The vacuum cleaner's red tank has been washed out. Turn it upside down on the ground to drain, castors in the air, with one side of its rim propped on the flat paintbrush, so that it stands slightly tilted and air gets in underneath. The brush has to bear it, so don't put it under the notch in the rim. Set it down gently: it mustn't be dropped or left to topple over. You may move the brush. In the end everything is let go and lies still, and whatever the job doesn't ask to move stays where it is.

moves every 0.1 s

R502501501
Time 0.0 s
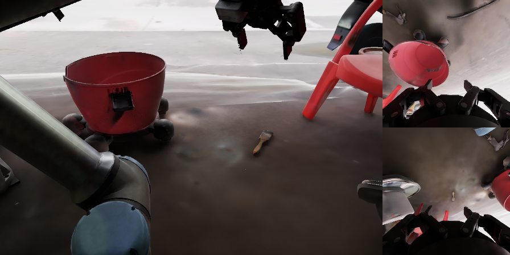C530 R532546394531586540421500561088 L386548501529588539420500560088

R509502505499500502500
R519506511498499504500
R529510519497498506500
R537517527496498507500
R543525536494498508500
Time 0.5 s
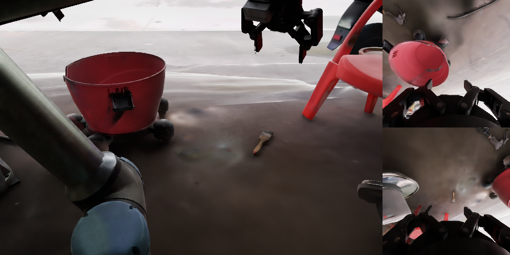C530 R543551401523590536420497560088 L386548501529588539420500560088

R547535546493498509500
R548546556492497509500
R546558565491497509500
R540570573489497509500
R531580578489497508500
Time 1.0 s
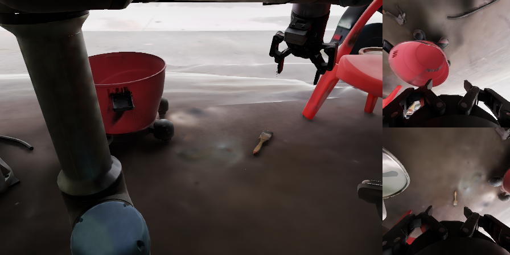C530 R564576429509597524418493557088 L386548501529588539420500560088

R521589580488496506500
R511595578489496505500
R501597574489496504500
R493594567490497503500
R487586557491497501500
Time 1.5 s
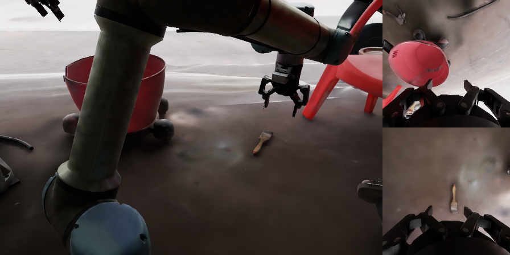C530 R567618462501600507415497553088 L386548501529588539420500560088

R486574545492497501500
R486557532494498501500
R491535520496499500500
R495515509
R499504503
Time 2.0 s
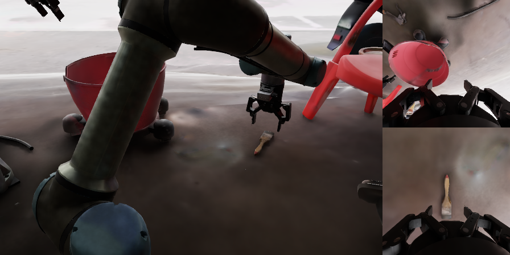C530 R563637473500600499414501551088 L386548501529588539420500560088

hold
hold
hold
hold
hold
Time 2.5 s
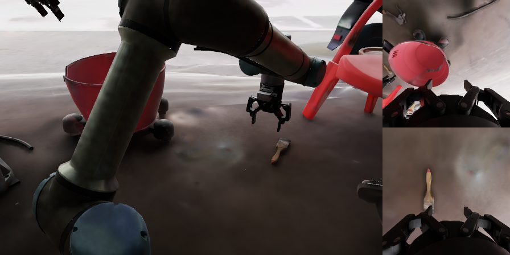C530 R563638473500600499414501551088 L386548501529588539420500560088

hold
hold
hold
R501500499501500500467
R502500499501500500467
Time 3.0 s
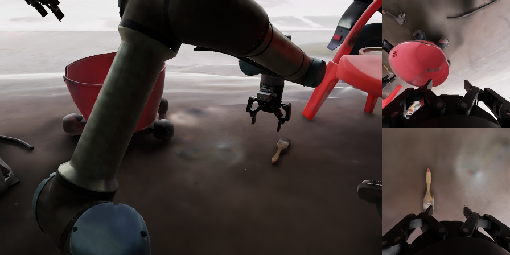C530 R563638473500600500414500551079 L386548501529588539420500560088

R502500497500500501468
R503499498500500500484
R503499498
R503501498
R502500497
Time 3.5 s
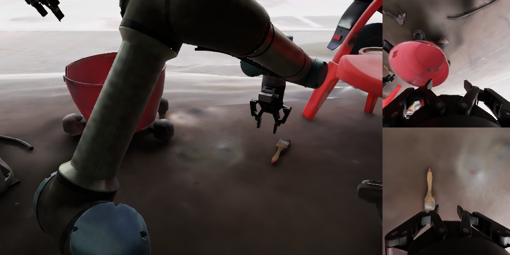C530 R564638473500600500414500551055 L386548501529588539420500560088

R502500497
R502500497
R503499498
R503499498
R503499498
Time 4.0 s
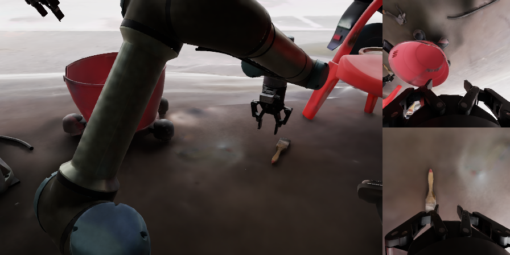C530 R564638472500600500414500551055 L386548501529588539420500560088

R503499497
R503500497
R503500497
R503499498
R502499498
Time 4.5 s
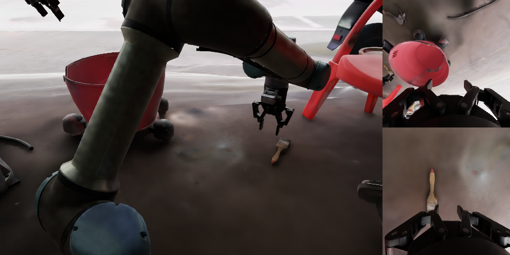C530 R566639471500600500414500551055 L386548501529588539420500560088

R502499498
R502500498
R502500498
R502500497
R503500497
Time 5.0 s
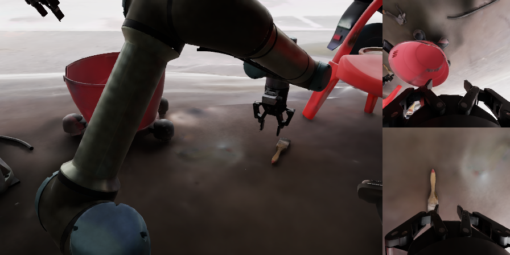C530 R566639470500600500414500551055 L386548501529588539420500560088

R503500497
R503499498
R502499498
R502499498
R502500498
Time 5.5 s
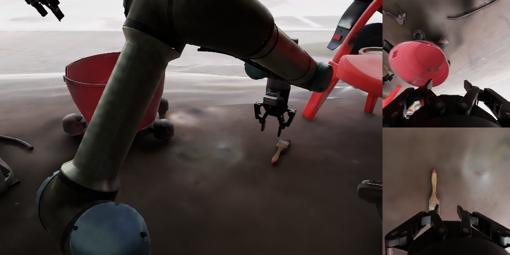C530 R567639470500600500414500551055 L386548501529588539420500560088

R503500497
R503500497
R503500497
R503499498
R503499498
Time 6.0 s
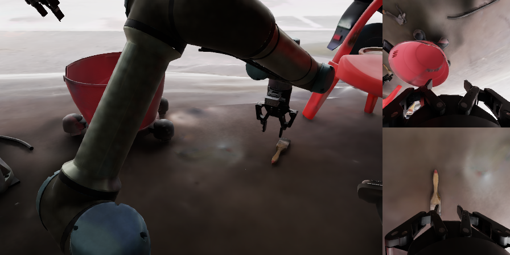C530 R568639469500600500414500551055 L386548501529588539420500560088

R502500498
R502500498
R502500498
R503500497
R503500497
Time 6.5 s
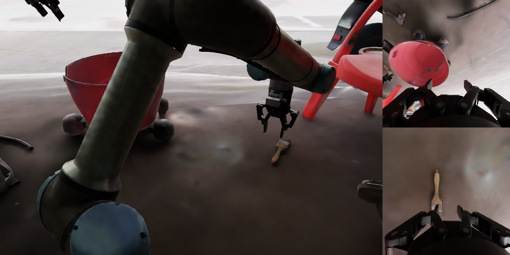C530 R569640468500600500414500551055 L386548501529588539420500560088

R503501497
R502501498
R502501497
R502501497
R502501497
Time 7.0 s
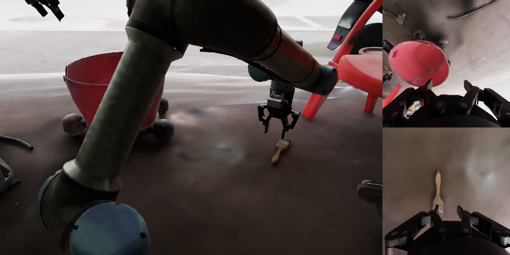C530 R570640467500600500414500551055 L386548501529588539420500560088

R502500498
R502501498
R502501498
R502501498
R502501498
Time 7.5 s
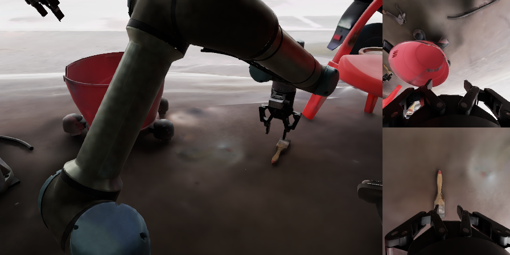C530 R570640466500600500414500551055 L386548501529588539420500560088

R502501498
R502501498
R502502498
R502502498
R501502499
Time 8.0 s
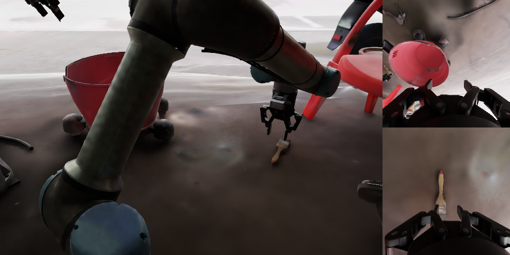C530 R571641466500600500414500551055 L386548501529588539420500560088

R501502498
R501502498
R502502498
R502501499
R502502499
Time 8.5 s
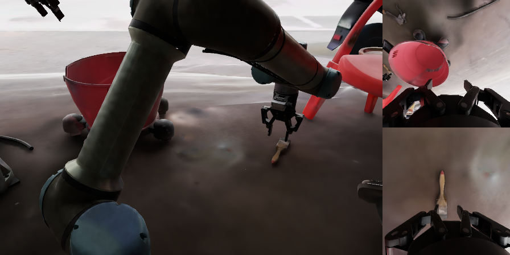C530 R572641465500600500414500551055 L386548501529588539420500560088

R502501499
R502502498
R502501498
R502502498
R502502499
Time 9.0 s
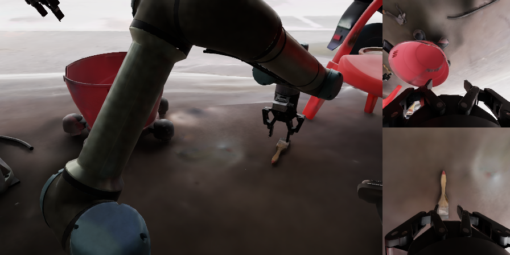C530 R573642464500600500414500551055 L386548501529588539420500560088

R502502499
R501502498
R501501499
R501502499
R502501499
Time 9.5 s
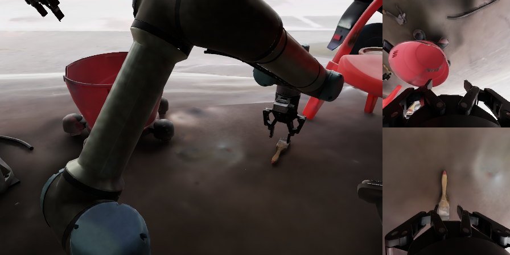C530 R574642464500600500414500551055 L386548501529588539420500560088

R502502499
R502502499
R501503499
R501503498
R501503498
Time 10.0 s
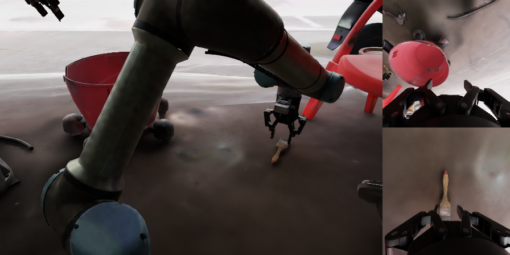C530 R574643463500600500414500551055 L386548501529588539420500560088

R501502498
R501502499
R501503499
R501503499
R501503499
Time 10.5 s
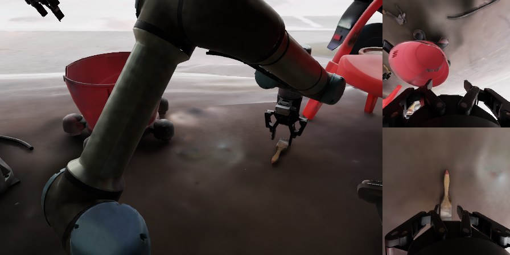C530 R575644462500600500414500551055 L386548501529588539420500560088

R501503499
R501504499
R501503499
R500503499
R500503499
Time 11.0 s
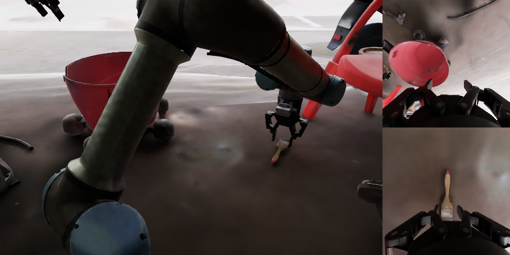C530 R575645462500600500414500551055 L386548501529588539420500560088

R500503499
R500504499
R500504500
R500504500
R500503500
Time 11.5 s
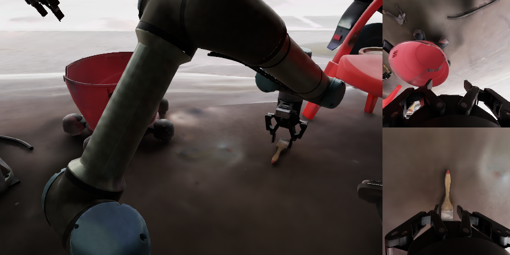C530 R576646462500600500414500551055 L386548501529588539420500560088

R500503500
R500503499
R500503499
R500503499
R500504500
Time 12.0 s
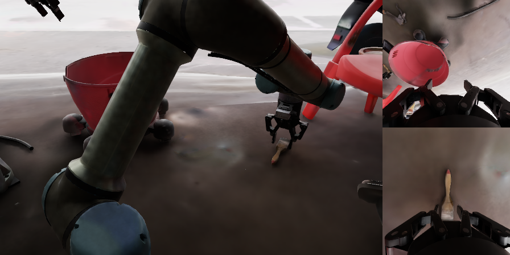C530 R576647462500600500414500551055 L386548501529588539420500560088

R500504500
R500504500
R500503500
R500503500
R499503500
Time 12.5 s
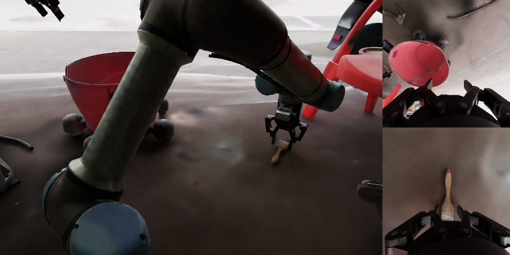C530 R576648462500600500414500551055 L386548501529588539420500560088

R499503500
R499504500
R500504500
R500503500
R500502500
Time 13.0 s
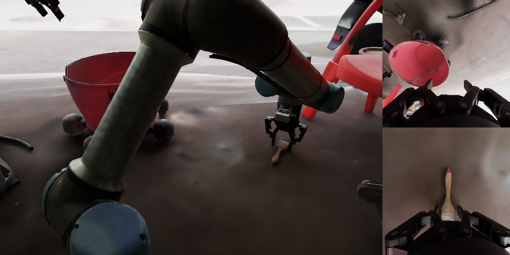C530 R576650462500600500414500551055 L386548501529588539420500560088

R499503500
R499502500
R499502500
R500502500
R500502500
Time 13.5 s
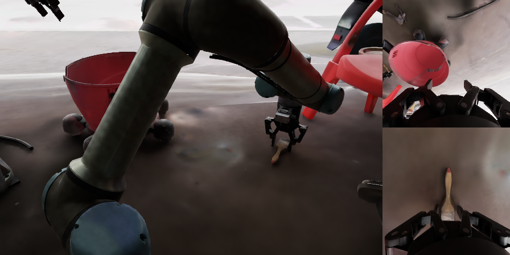C530 R576650462500600500414500551055 L386548501529588539420500560088

R500503500
R500503500
R499503500
R499503500
R500500500
hold
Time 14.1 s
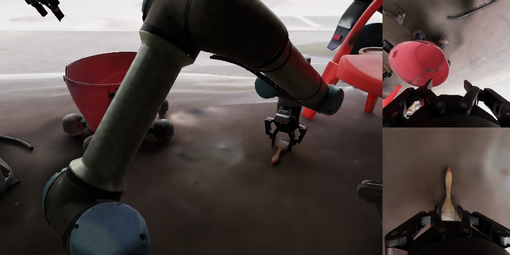C530 R576651462500600500414500551055 L386548501529588539420500560088

R499499500
hold
R500497500
R500495500
R500495500500500500460
R501496501500500499460
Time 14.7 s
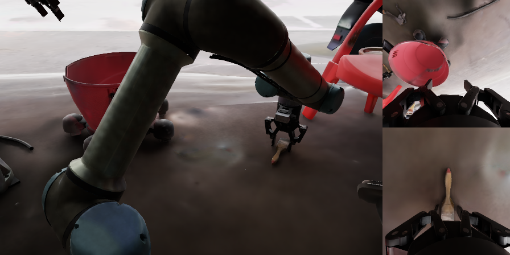C530 R576650462500600500414500551045 L386548501529588539420500560088

R501497501500500499460
R501498501501500500463
R499498501501500500465
R500498501501500500465
R500498500500500499465
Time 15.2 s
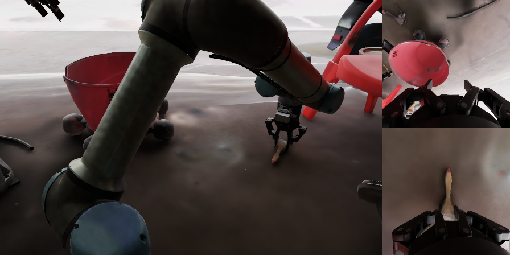C530 R576650462500600501414500551035 L386548501529588539420500560088

hold
hold
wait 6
R498495501500502501490 L497503501498498499500
R496489501500503501490 L493505501497495498500
R493486502500506500490 L492506501496494498500
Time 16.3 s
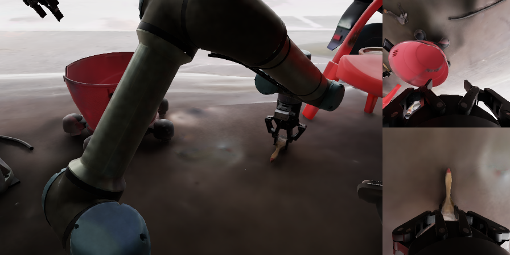C530 R575647462500600501416500554035 L385549501529588537418502557088

R490488503500507500490 L493506501497495498500
R488490503499508500490 L494505501497496499500
R488490503499507500490 L495505501497496499500
R488489504500507500490 L495505501497496499500
R488490504500507500490 L495504501498496498500
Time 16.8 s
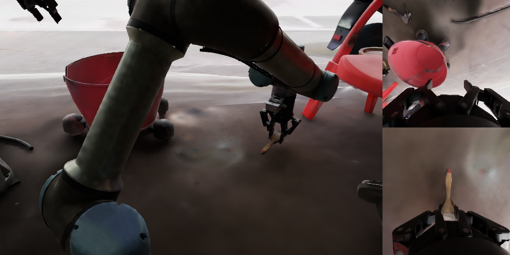C530 R570642464500600500422500563035 L382551502528589535414507551088

R487491504500507500490 L495504501498497498500
R487491503500507500490 L496504501498497499500
R487490503500507500490 L495504501497497499500
R487491503500508500490 L496504501497496499500
R488491503500507500490 L496504501497497499500
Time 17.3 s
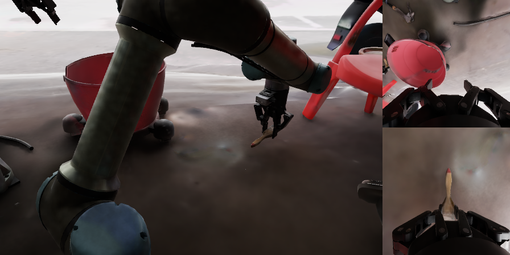C530 R564638466501600500429500571035 L381553502528590533412510547088

R487493503500508500490 L495505501497496499500
R486494504499508501490 L493507501496495498500
R485496504499509501490 L491508501495493497500
R486495504500509500490 L492509502495493498500
R489496503500507499490 L494506502497495498500
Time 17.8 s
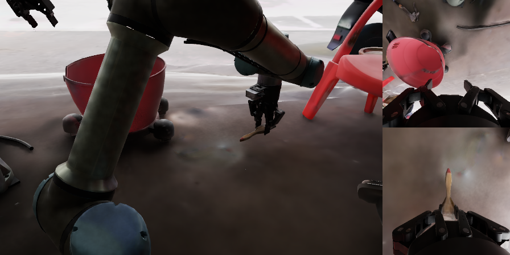C530 R558635467500600500440500580035 L377556503528591530409516538088

R488497504500507500490 L494507501496495498500
R487499504500508500490 L492508501495494498500
R485498505500510500490 L491510501494492498500
R485499504500510500490 L492510501495493498500
R490499503500507500490 L494507501496495498500
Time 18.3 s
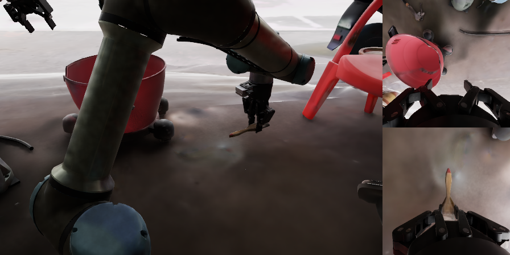C530 R551634469500600500452500588035 L374559503529592526406521528088

R489500503500506500490 L494507501496495498500
R488501504500507500490 L494508501495494498500
R484502504500509500490 L492510501494492497500
R486502504500509500490 L492511501494493497500
R485503504500509500490 L492512501494493497500
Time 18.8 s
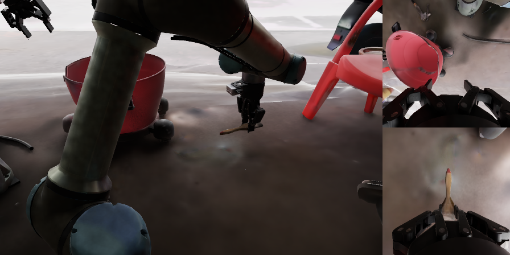C530 R545635471500600500463500593035 L371563503530593521405527516088

R486504504500509500490 L493512501493492497500
R485506504500509500490 L492513502493491497500
R487505504500508500490 L493511501493492497500
R487506504499508501490 L493511501494493498500
R487507504499508501490 L494511500494493497500
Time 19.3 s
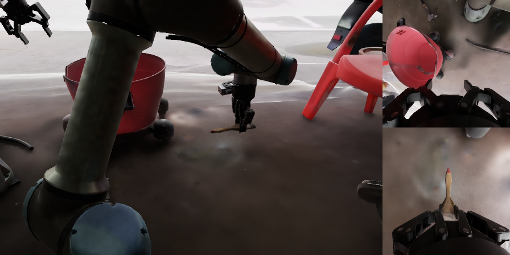C530 R539637473500600500476500597035 L368568504532594515405532502088

R486509504499509501490 L493512501493493497500
R488508503500507500490 L495511500494494497500
R489510502500507500490 L495511501494494498500
R491510502500506500490 L496511500494493498500
R491510503500506500490 L495512501493493497500
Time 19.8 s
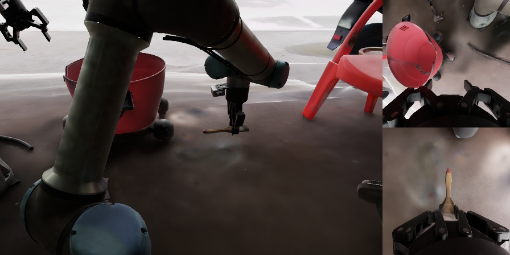C530 R534640475500600500487500599035 L366573504534593510407535489088

R492510502500505500490 L496511500494493497500
R494508501500504500490 L496508500496496498500
R496508501499503500490 L497507500496496499500
R497507501499502501490 L497508500496496499500
R497508501499502501490 L498508500495495498500
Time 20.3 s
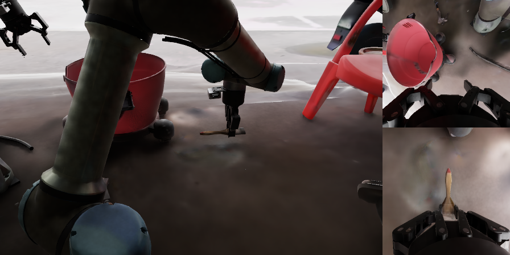C530 R532643476500600500493500600035 L364577504536593506409537479088

R497507501 L498508500496496498500
R497507501500502500490 L498507500496497498500
R497507500 L498506499497497499500
R498506500 L498505500497497499500
R499505500 L499505500498497500500
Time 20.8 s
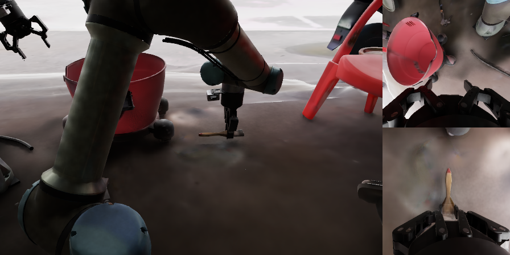C530 R531645476499600500495500600035 L364579504538592503411538473088

R499505500 L498505500498498499500
R499505500 L499505499498498499500
R499505500 L499504500498498499500
R499505500 L499504500498498500500
R499504500 L499503500498498499500
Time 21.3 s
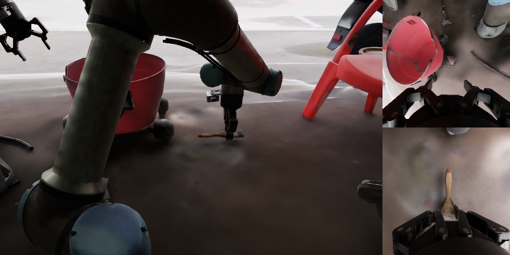C530 R530646476500600500495500600035 L363581504539592501413538469088

R499504500 L499503500
R499504499 L499504499498498499500
R500505499 L499504500
R500505499 L499504500498498500500
R500504500 L500503500
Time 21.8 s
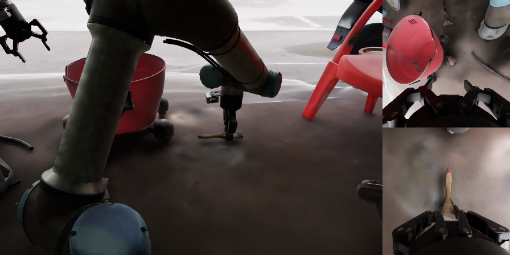C530 R530647476500600500495500600035 L363582504540592500414538466088

R500504500 L499503500498499499500
R500504500 L499503499498499499500
R500504500 L499504500
R500504500 L500503500499498500500
R500503499 L500503500
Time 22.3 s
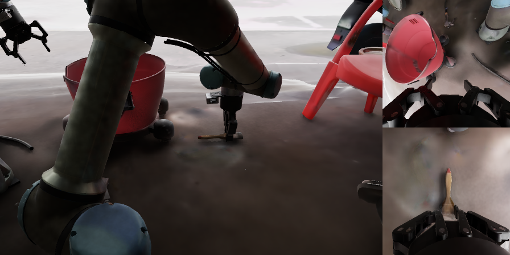C530 R530648476500600500495500600035 L363583504541591499415537464088

R499503499500501500540
R499502499500501500540
R500501500500501500540
R500500500500500500540
R500500500500500500531
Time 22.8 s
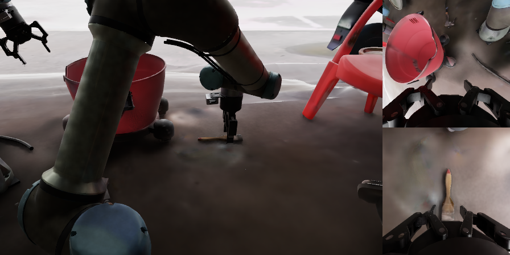C530 R530649476500600500496500600076 L363583504541591499415537463088

R500501500500500500519
R500501500500500500506
hold
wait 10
R497495500499500503500 L499502500498499499500
R493490500499500505500 L499505499497497498500
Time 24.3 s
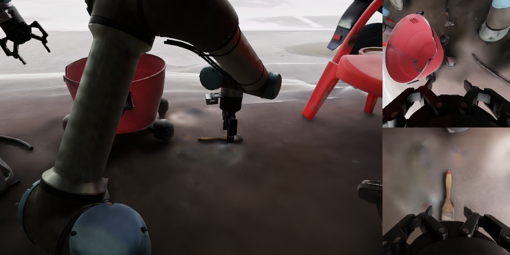C530 R529648476497600499495501600088 L363584504541591498415538462088

R492487501499500506500 L499507499496496498500
R491486501500500507500 L499509499495496498500
R490486501500499508500 L499510500494496498500
R489486501500499509500 L499512499493495498500
R489486501499499509500 L499512499494494498500
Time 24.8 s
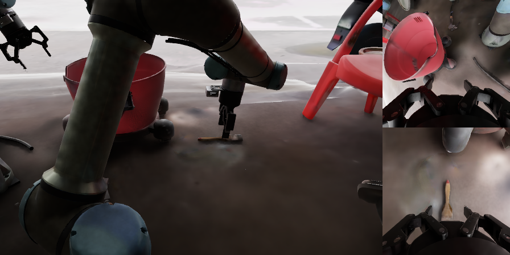C530 R524643476485599498494501600088 L362588504544589494419536453088

R491488501499500508500 L499510499495495498500
R490490501500500509500 L500510499495495497500
R488492501500500510500 L501512499494495497500
R487491501499500511500 L500514498493494497500
R488491501499500510500 L500513499493494497500
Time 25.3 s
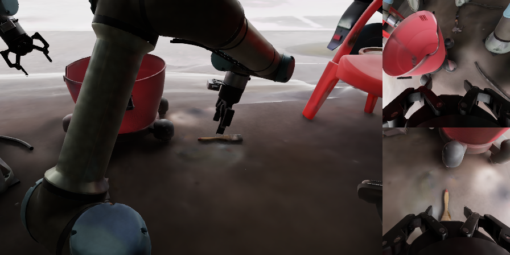C530 R518639477470595497494501600088 L362593503549587489425535444088

R487492501499499511500 L501514498493494497500
R486493501499499512500 L502515498492494497500
R485493501499499513500 L502516497492494497500
R489494501499500510500 L501513498493495497500
R489495501499500510500 L502513498494495497500
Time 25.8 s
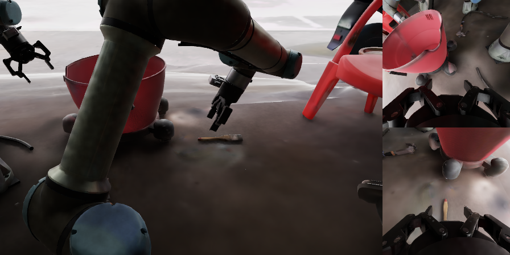C530 R512636477454589496493501600088 L363599502553583485432531434088

R488496501499500510500 L503514498493494497500
R486496501499500512500 L503516497492494497500
R488496501499499510500 L503515498493495497500
R489497501499499510500 L503514497493495497500
R489498501499499510500 L504514497493495497500
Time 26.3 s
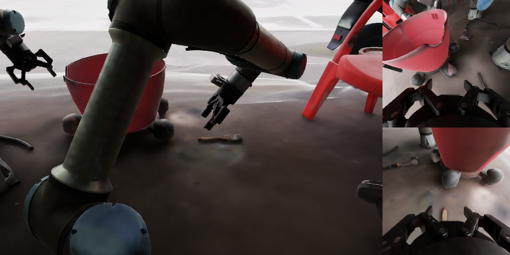C530 R506635477439579493491502600088 L365606501559579480439526425088

R488498501499500511500 L504515497493494497500
R488497501499500511500 L505516497493495497500
R492498500500500507500 L503510498495496498500
R493499500500500507500 L503510498495497498500
R492499500500500507500 L503511497495496498500
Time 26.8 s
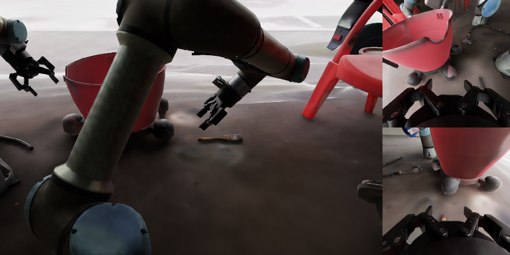C530 R501634478429570493491501600088 L366612499563574477445521419088

R489499501499500510500 L505515496493495497500
R488499501499499510500 L506515496493495497500
R491499501499499508500 L505512498495497497500
R492499501499500507500 L504512497495497497500
R491500501499500507500 L505512497495496497500
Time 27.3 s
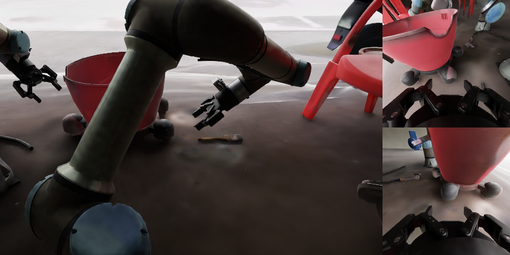C530 R497634478421560491490501600088 L368617498567570475450516415088

R490500501499500509500 L506514495493495497500
R490500501500499509500 L506514496494496498500
R490499501500500509500 L506513496494497498500
R492500500500500508500 L506512497495497498500
R493500500499500506500 L506510497495497498500
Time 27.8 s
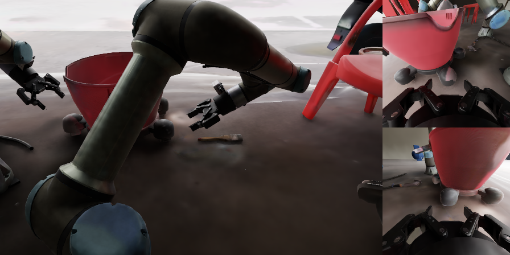C530 R492634478413548491490501599088 L371623496571565473456510411088

R494500500499499505500 L505509497496497498500
R495500501499499505500 L504509497496498498500
R494500501500500505500 L504508497497498498500
R496500501500500504500 L504507498497498498500
R495500500500500504500 L503506498497498499500
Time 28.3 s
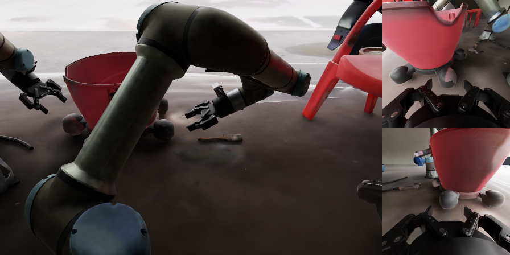C530 R489634478409541490489501599088 L373627495574561472460506409088

R497500500500500503500 L503506498497499499500
R496500501500500503500 L502505498
R497499501500500503500 L503505499498499499500
R497499501 L502504499
L502503499
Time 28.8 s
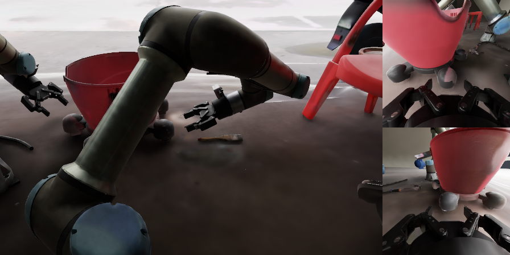C530 R488634478408537490489500599088 L374629494575560471462503408088

R499500500500500501500 L501502499499499499500
R498500500 L502503499
R498500500500500502500 L502503499
L502503499499499500500
R498500500499499502500 L501502499
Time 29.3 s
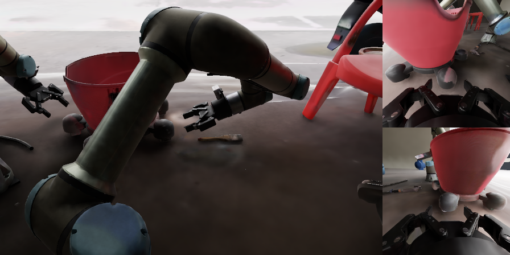C530 R487635478407535490489500599088 L375630494576559471463503407088

L501503499498499499500
R498500500500500502500 L501503499
L502503500
R498500500 L501502500
R499500500499500501500 L502502499499499499500
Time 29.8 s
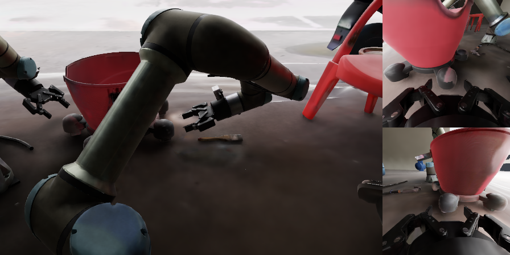C530 R486635479406533490489500599088 L375631493576558471463502407088

L501502499
R498500500500499502500 L501503499498499499500
L501503500
L501502500
hold
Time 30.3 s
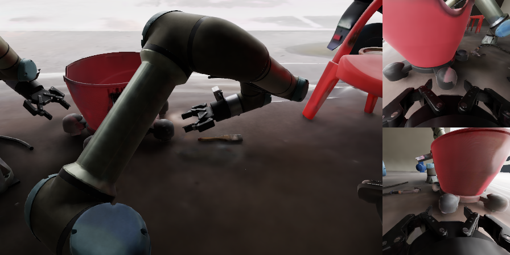C530 R486635478406531489488500599088 L376632493577557471464500407088

hold
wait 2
R495502501 L504503499
R489504501 L507507499
R485505501 L510509498
R485504500 L510509498
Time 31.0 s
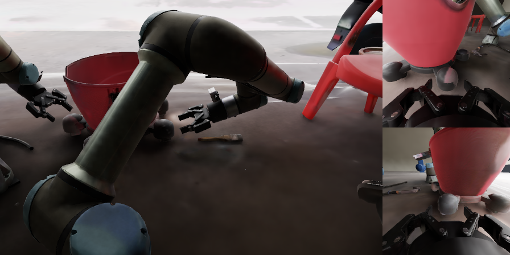C530 R482636479406531489488500599088 L378634492577557471464500407088

R485504500 L511509497
R487504499 L509508498
R487503499 L509507498
R488502499 L509506498
R487502499 L509507497
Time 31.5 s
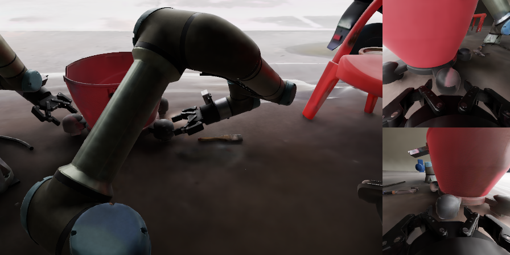C530 R476638479406531489488500599088 L383638491577557471464500407088

R489503498 L508506497
R490502498 L507505497
R491502499 L507504497
R492501499 L506504498
R493501499 L505504498
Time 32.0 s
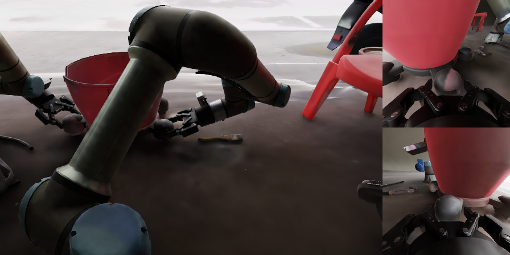C530 R472640478406531489488500599088 L386640490577557471464500407088

R494501499 L505504498
R494501499 L504503498
R494501499 L504503499
R495500499 L504502499
R495500500 L504503499
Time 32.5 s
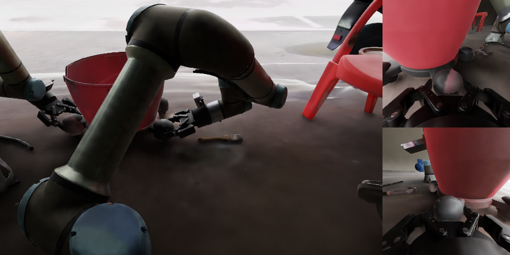C530 R469641478406531489488500599088 L388641489577557471464500407088

R496500500 L503502499
R496500500 L502502499
R498500499 L502501499
R498500499 L502501499
R498500499 L502501500
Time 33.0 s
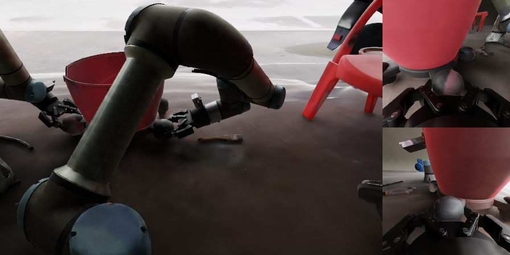C530 R468641478406531489488500599088 L389642489577557471464500407088

R497499500 L502501500
R497499500 L502501500
R497499500 L502501499
R498500499 L502502499
R497500499 L502502499
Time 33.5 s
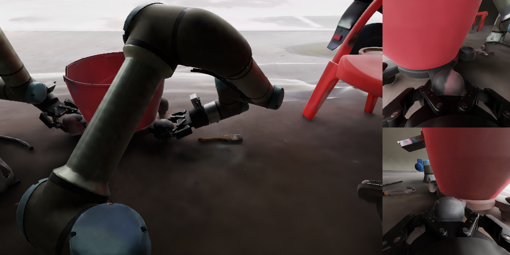C530 R467641478406531489488500599088 L389643489577557471464500407088

R497500500 L502502499
R497500500 L502501499
R498500500 L502501499
R498500499 L502501500
hold
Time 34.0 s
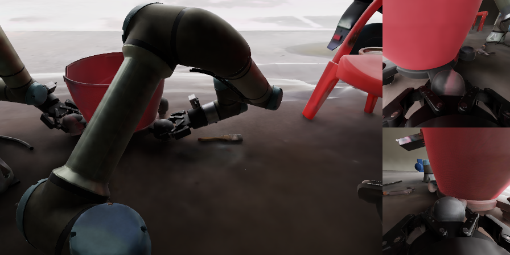C530 R465642477406531489488500599088 L390643488577557471464500407088

R499499500500500500460 L501500500500500500460
R500499500500500500460 L500500500500500500460
R500499500500500500460 L500500500500500500460
R500499500500501500460 L500500500500500500460
R500499500500501500460 L500500500500500500460
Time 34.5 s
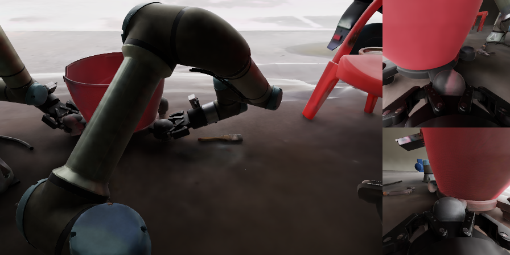C530 R465642477406531489488500599076 L390643488577557471464500407072

R500499500500500500460 L500500500500500500460
hold
hold
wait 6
R500497500 L500497500
R500494500 L500494500
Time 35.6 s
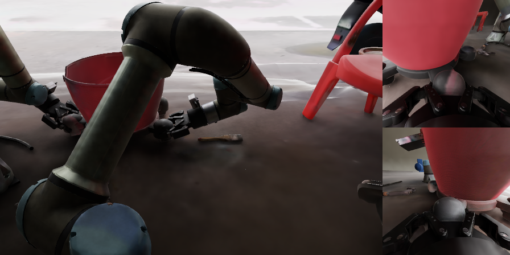C530 R465641477406531489488500599076 L390643488577557470464500407072

R503487503502500500490 L503487503502500500490
R506482506504500500490 L506483506504500499490
R512480511508500499490 L512480512508500499490
R515481514510501499490 L515481515510500498490
R521477519515501498490 L521477520515500498490
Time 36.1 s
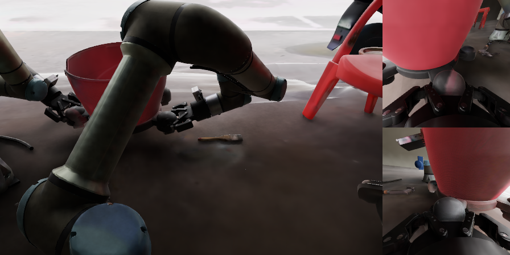C530 R469634481406533492488491599076 L394636492578558476465509407072

R525473522517501498490 L525474523517500497490
R528469524520500497490 L528469525521500497490
R529469524521500497490 L529469525522500497490
R528469522522500497490 L528469522523499497490
R527471519522500497490 L527470520522500497490
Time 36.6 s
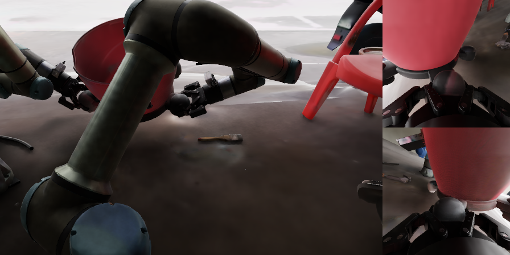C530 R481622491407538503487461591076 L407624502580559496466540415072

R525472516522500497490 L524471516522500496490
R524473515523500497490 L523472515522501496490
R523473511523499497490 L522473511522501494490
R522474509522499498490 L521474509522502493490
R520475506522498499490 L520475506521504492490
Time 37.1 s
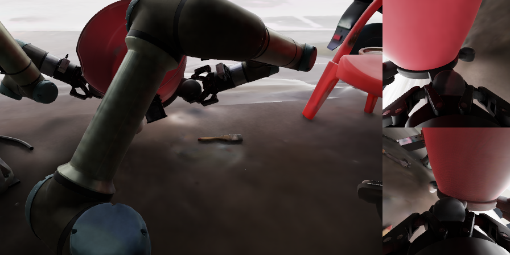C530 R491611496409539514483434574076 L416613507585552512469566432072

R519477505522498499490 L519476505521505492490
R519477503522497499490 L518476502520506492490
R518476502521497499490 L517477501520507492490
R517476500521497499490 L517477499520508493490
R517478498521497499490 L516478497520509493490
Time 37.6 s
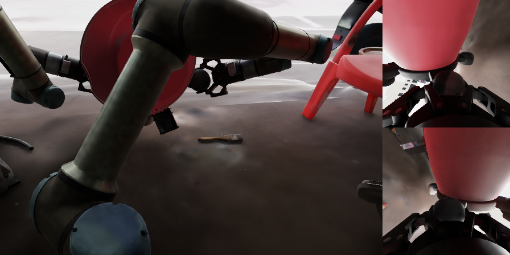C530 R498602497409534522479414546076 L424603508592536518473587459072

R517478496521496499490 L516477494520509493490
R516477495521495499490 L515477493520510494490
R516478494521496498490 L515478491520510495490
R516479493520496498490 L514479490520510496490
R516479491520496498490 L514479488520509496490
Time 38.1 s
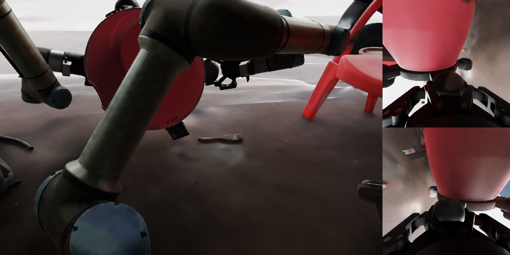C530 R506591495408528526474404510076 L431593504597522512478598495072

R515478490521496498490 L514478488521509496490
R515479488521496497490 L514479487521508497490
R514479488521497497490 L513478487522507498490
R514477487521497496490 L513477485522505498490
R513478487522498497490 L513478485522504498490
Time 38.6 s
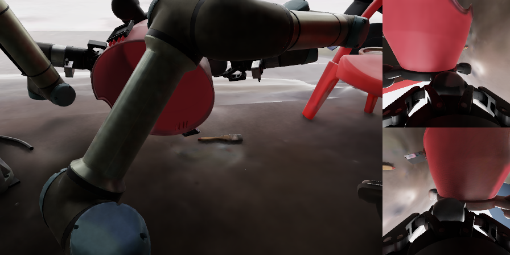C530 R513582489407523529469408476076 L437584498599515507483594529072

R513478487522498497490 L512479485522503498490
R512479487522499497490 L511480486523502498490
R510481488521499497490 L510482487523500497490
R509483489522500497490 L509484488523499497490
R507487492522499498490 L507488491522499497490
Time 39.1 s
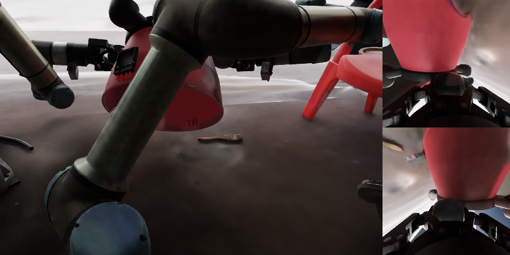C530 R517574484408517535466424445075 L442576493599509510487579560072

R505489494522499498490 L505489494522499497490
R503495498521499498490 L503495497522499497490
R502500499521499498490 L502499499522499497490
R501504501521499498490 L501505500523499497490
R501507500522499498490 L501507500522499497490
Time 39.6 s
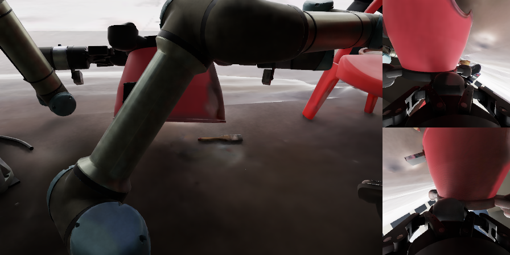C530 R519573483408508537464449422075 L443576491599500513489553584072

R500511500521499498490 L500510500522499497490
R500513500520500498490 L500511500520499498490
R500510501513500499490 L500509501515499498490
R501509501510500500490 L501507501511499498490
R501509500508499500490 L501507501510500498490
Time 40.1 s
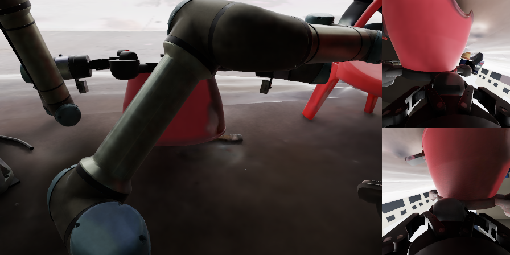C530 R519577484407502538463470412076 L443580491599494513489532594072

R500510499510499500490 L500508500510500499490
R500510499509500499490 L500508500510500499490
R500507500507500500490 L500506500507499499490
R500507500505500500490 L500505501506499499490
R500506500504500500490 L500504501505499499490
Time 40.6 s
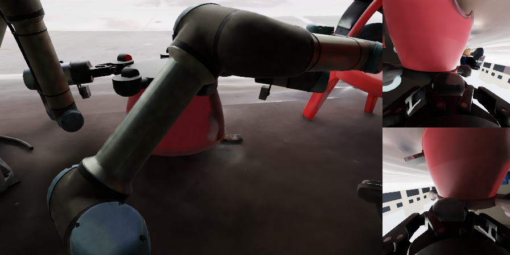C530 R519581484407498537464484408076 L443585491599491513489519598072

R500507500504500500490 L500505501505500499490
R500507500503500500490 L500505501505500499490
R500506500503499500490 L500504501504500499490
R499504499503499500490 L500503500504500499490
R499504499 L500502500503500499490
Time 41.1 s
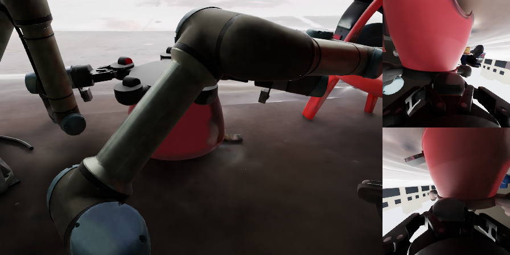C530 R519584484407497537464490407076 L443587491599490512489513599072

R499503499502500500490 L500502500503500499490
R499504499 L500502500
R500504499502500500490 L500502500503500499490
R500503500 L500501500
R500503500502500501490 L500501500502499499490
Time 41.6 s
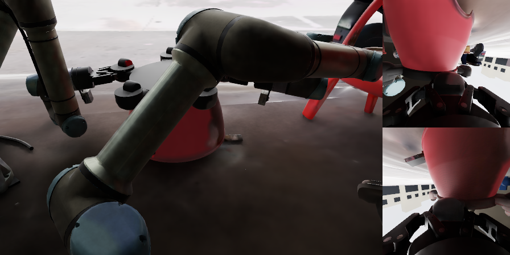C530 R519585484407496537464493407076 L443589491599488512489510599072

R499502500 L500501500502499499490
R499503500501500500490 L500502501
R499502500501500500490 L500502501502500500490
R500502499 L500501501
R499502499502499501490 L500501500502500499490
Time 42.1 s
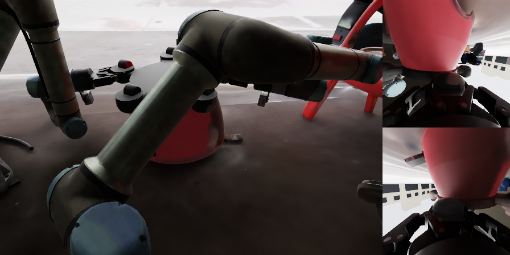C530 R519587484407495537463495407076 L443590491599488512489507599072

R500503499 L500502500502500499490
R499503499502499500490 L500502500
R499502499 L500501501502500499490
L500500501
hold
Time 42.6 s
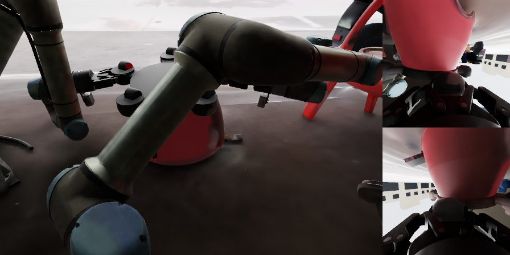C530 R519588484407494536464498407076 L443591491598487512489505599072

L499498500
L499498500
hold
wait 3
R500501499499500500490 L500500500
R500502499498500500490 L500501500498500500490
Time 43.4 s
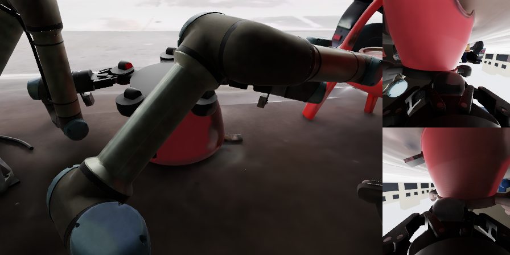C530 R519588484407494536464497407076 L443591491598487512489505599072

R500502499497500500490 L500502501
L500503501
R500500500 L500503501498500501490
R500500500499500500490 L500503500
R500500500498500500490 L500503500497500500490
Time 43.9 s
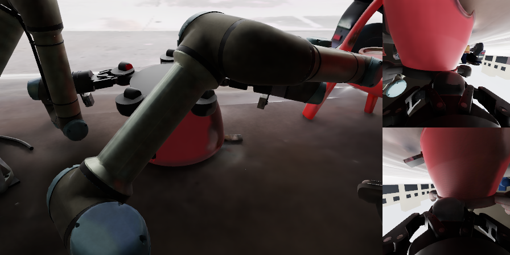C530 R519589484407495536464494407075 L443592491599488512489508599072

R500501500 L500503500
R500501500 L500503500
L501503500
R500501500 L501502500
R500502500 L501503500
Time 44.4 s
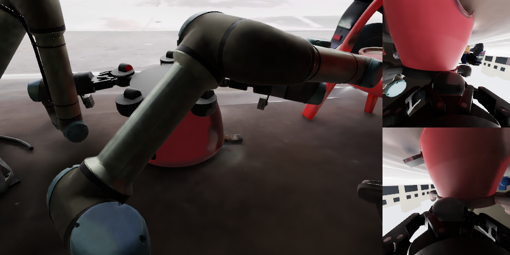C530 R519590484407496536464492407075 L443593491598487512489509599072

R500502500 L501503500
R500502500 L500503500
R500502500 L501503500
R500502500 L501503500
R500503500 L501503500
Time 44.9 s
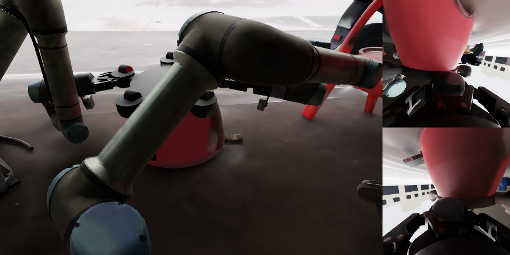C530 R519590484407496536464493407075 L443594491598487512489509599072

R500503500 L501503500
R500503500 L501502500
R500500500 L500500500
hold
R501500500 L499500500
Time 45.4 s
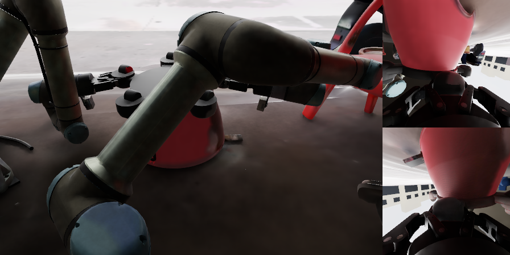C530 R519591484407496536464493407075 L443594491598487512489509599072

hold
R501501500 L499501500
hold
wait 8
R501501500500500500514 L500501500500500500516
R501501500500500500513 L500501500500500500516
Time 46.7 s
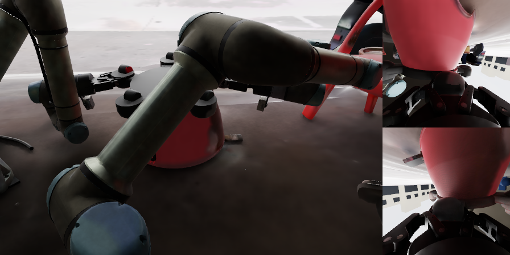C530 R519591484407496536464492407078 L443594491598487512489509599074

R501501500500500500513 L500501500500500500516
R501501500500500500508 L500502500500500500511
hold
hold
hold
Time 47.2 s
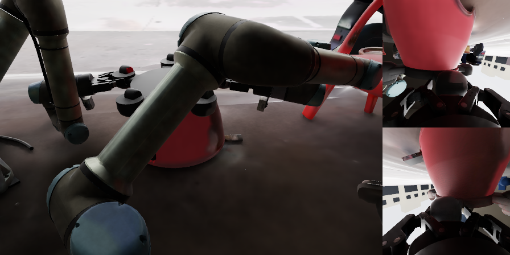C530 R519591484407495536465492407088 L443594491598487512489509599087

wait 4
R508494498500500499500 L493493499
R515488495 L487487498
R526476490498500494500 L477475497500500504500
R530470488496499490500 L473469496499501507500
R533465487495499485500 L470464495499501509500
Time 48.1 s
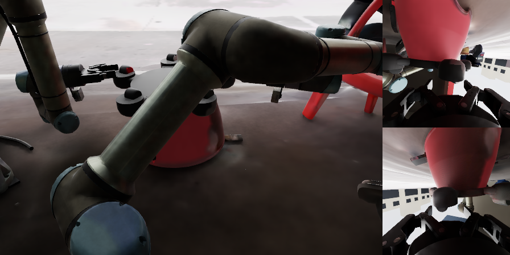C530 R528583480407505535464492407088 L435586491599493512489509599087

R532466487495499485500 L471466495499501509500
R525472489495499486500 L477473496499500509500
R519478492495499488500 L482479497499501508500
R509488496497499493500 L491490498500500504500
R504494498 L496495499
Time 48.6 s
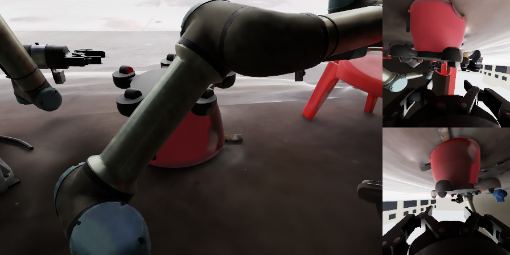C530 R538573477409524533464492407088 L426576490599504511489509599087

hold
hold
hold
hold
hold
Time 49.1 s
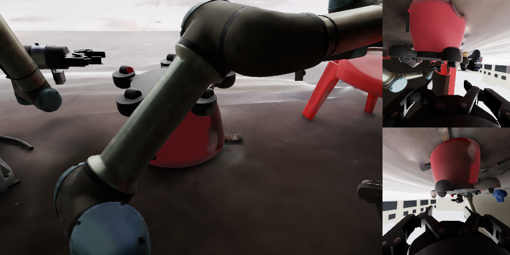C530 R538573476409524533464492407088 L427576490599504511489509599087

hold
hold
hold
hold
hold
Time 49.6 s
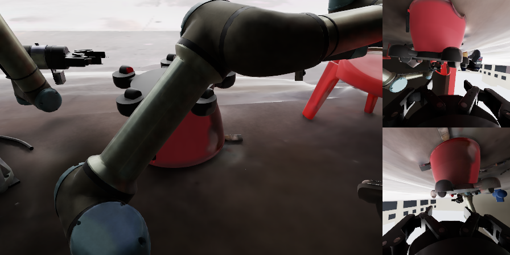C530 R538573476409523533464492407088 L427576489599504511489509599087

hold
hold
hold
hold
hold
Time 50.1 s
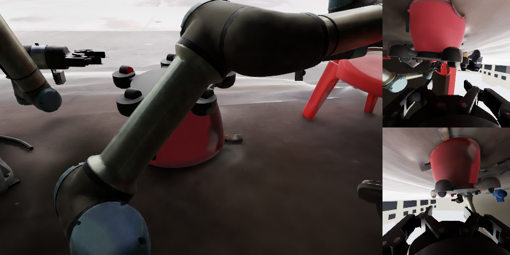C530 R538573476409524533464492407088 L427576489599504511489509599087

done
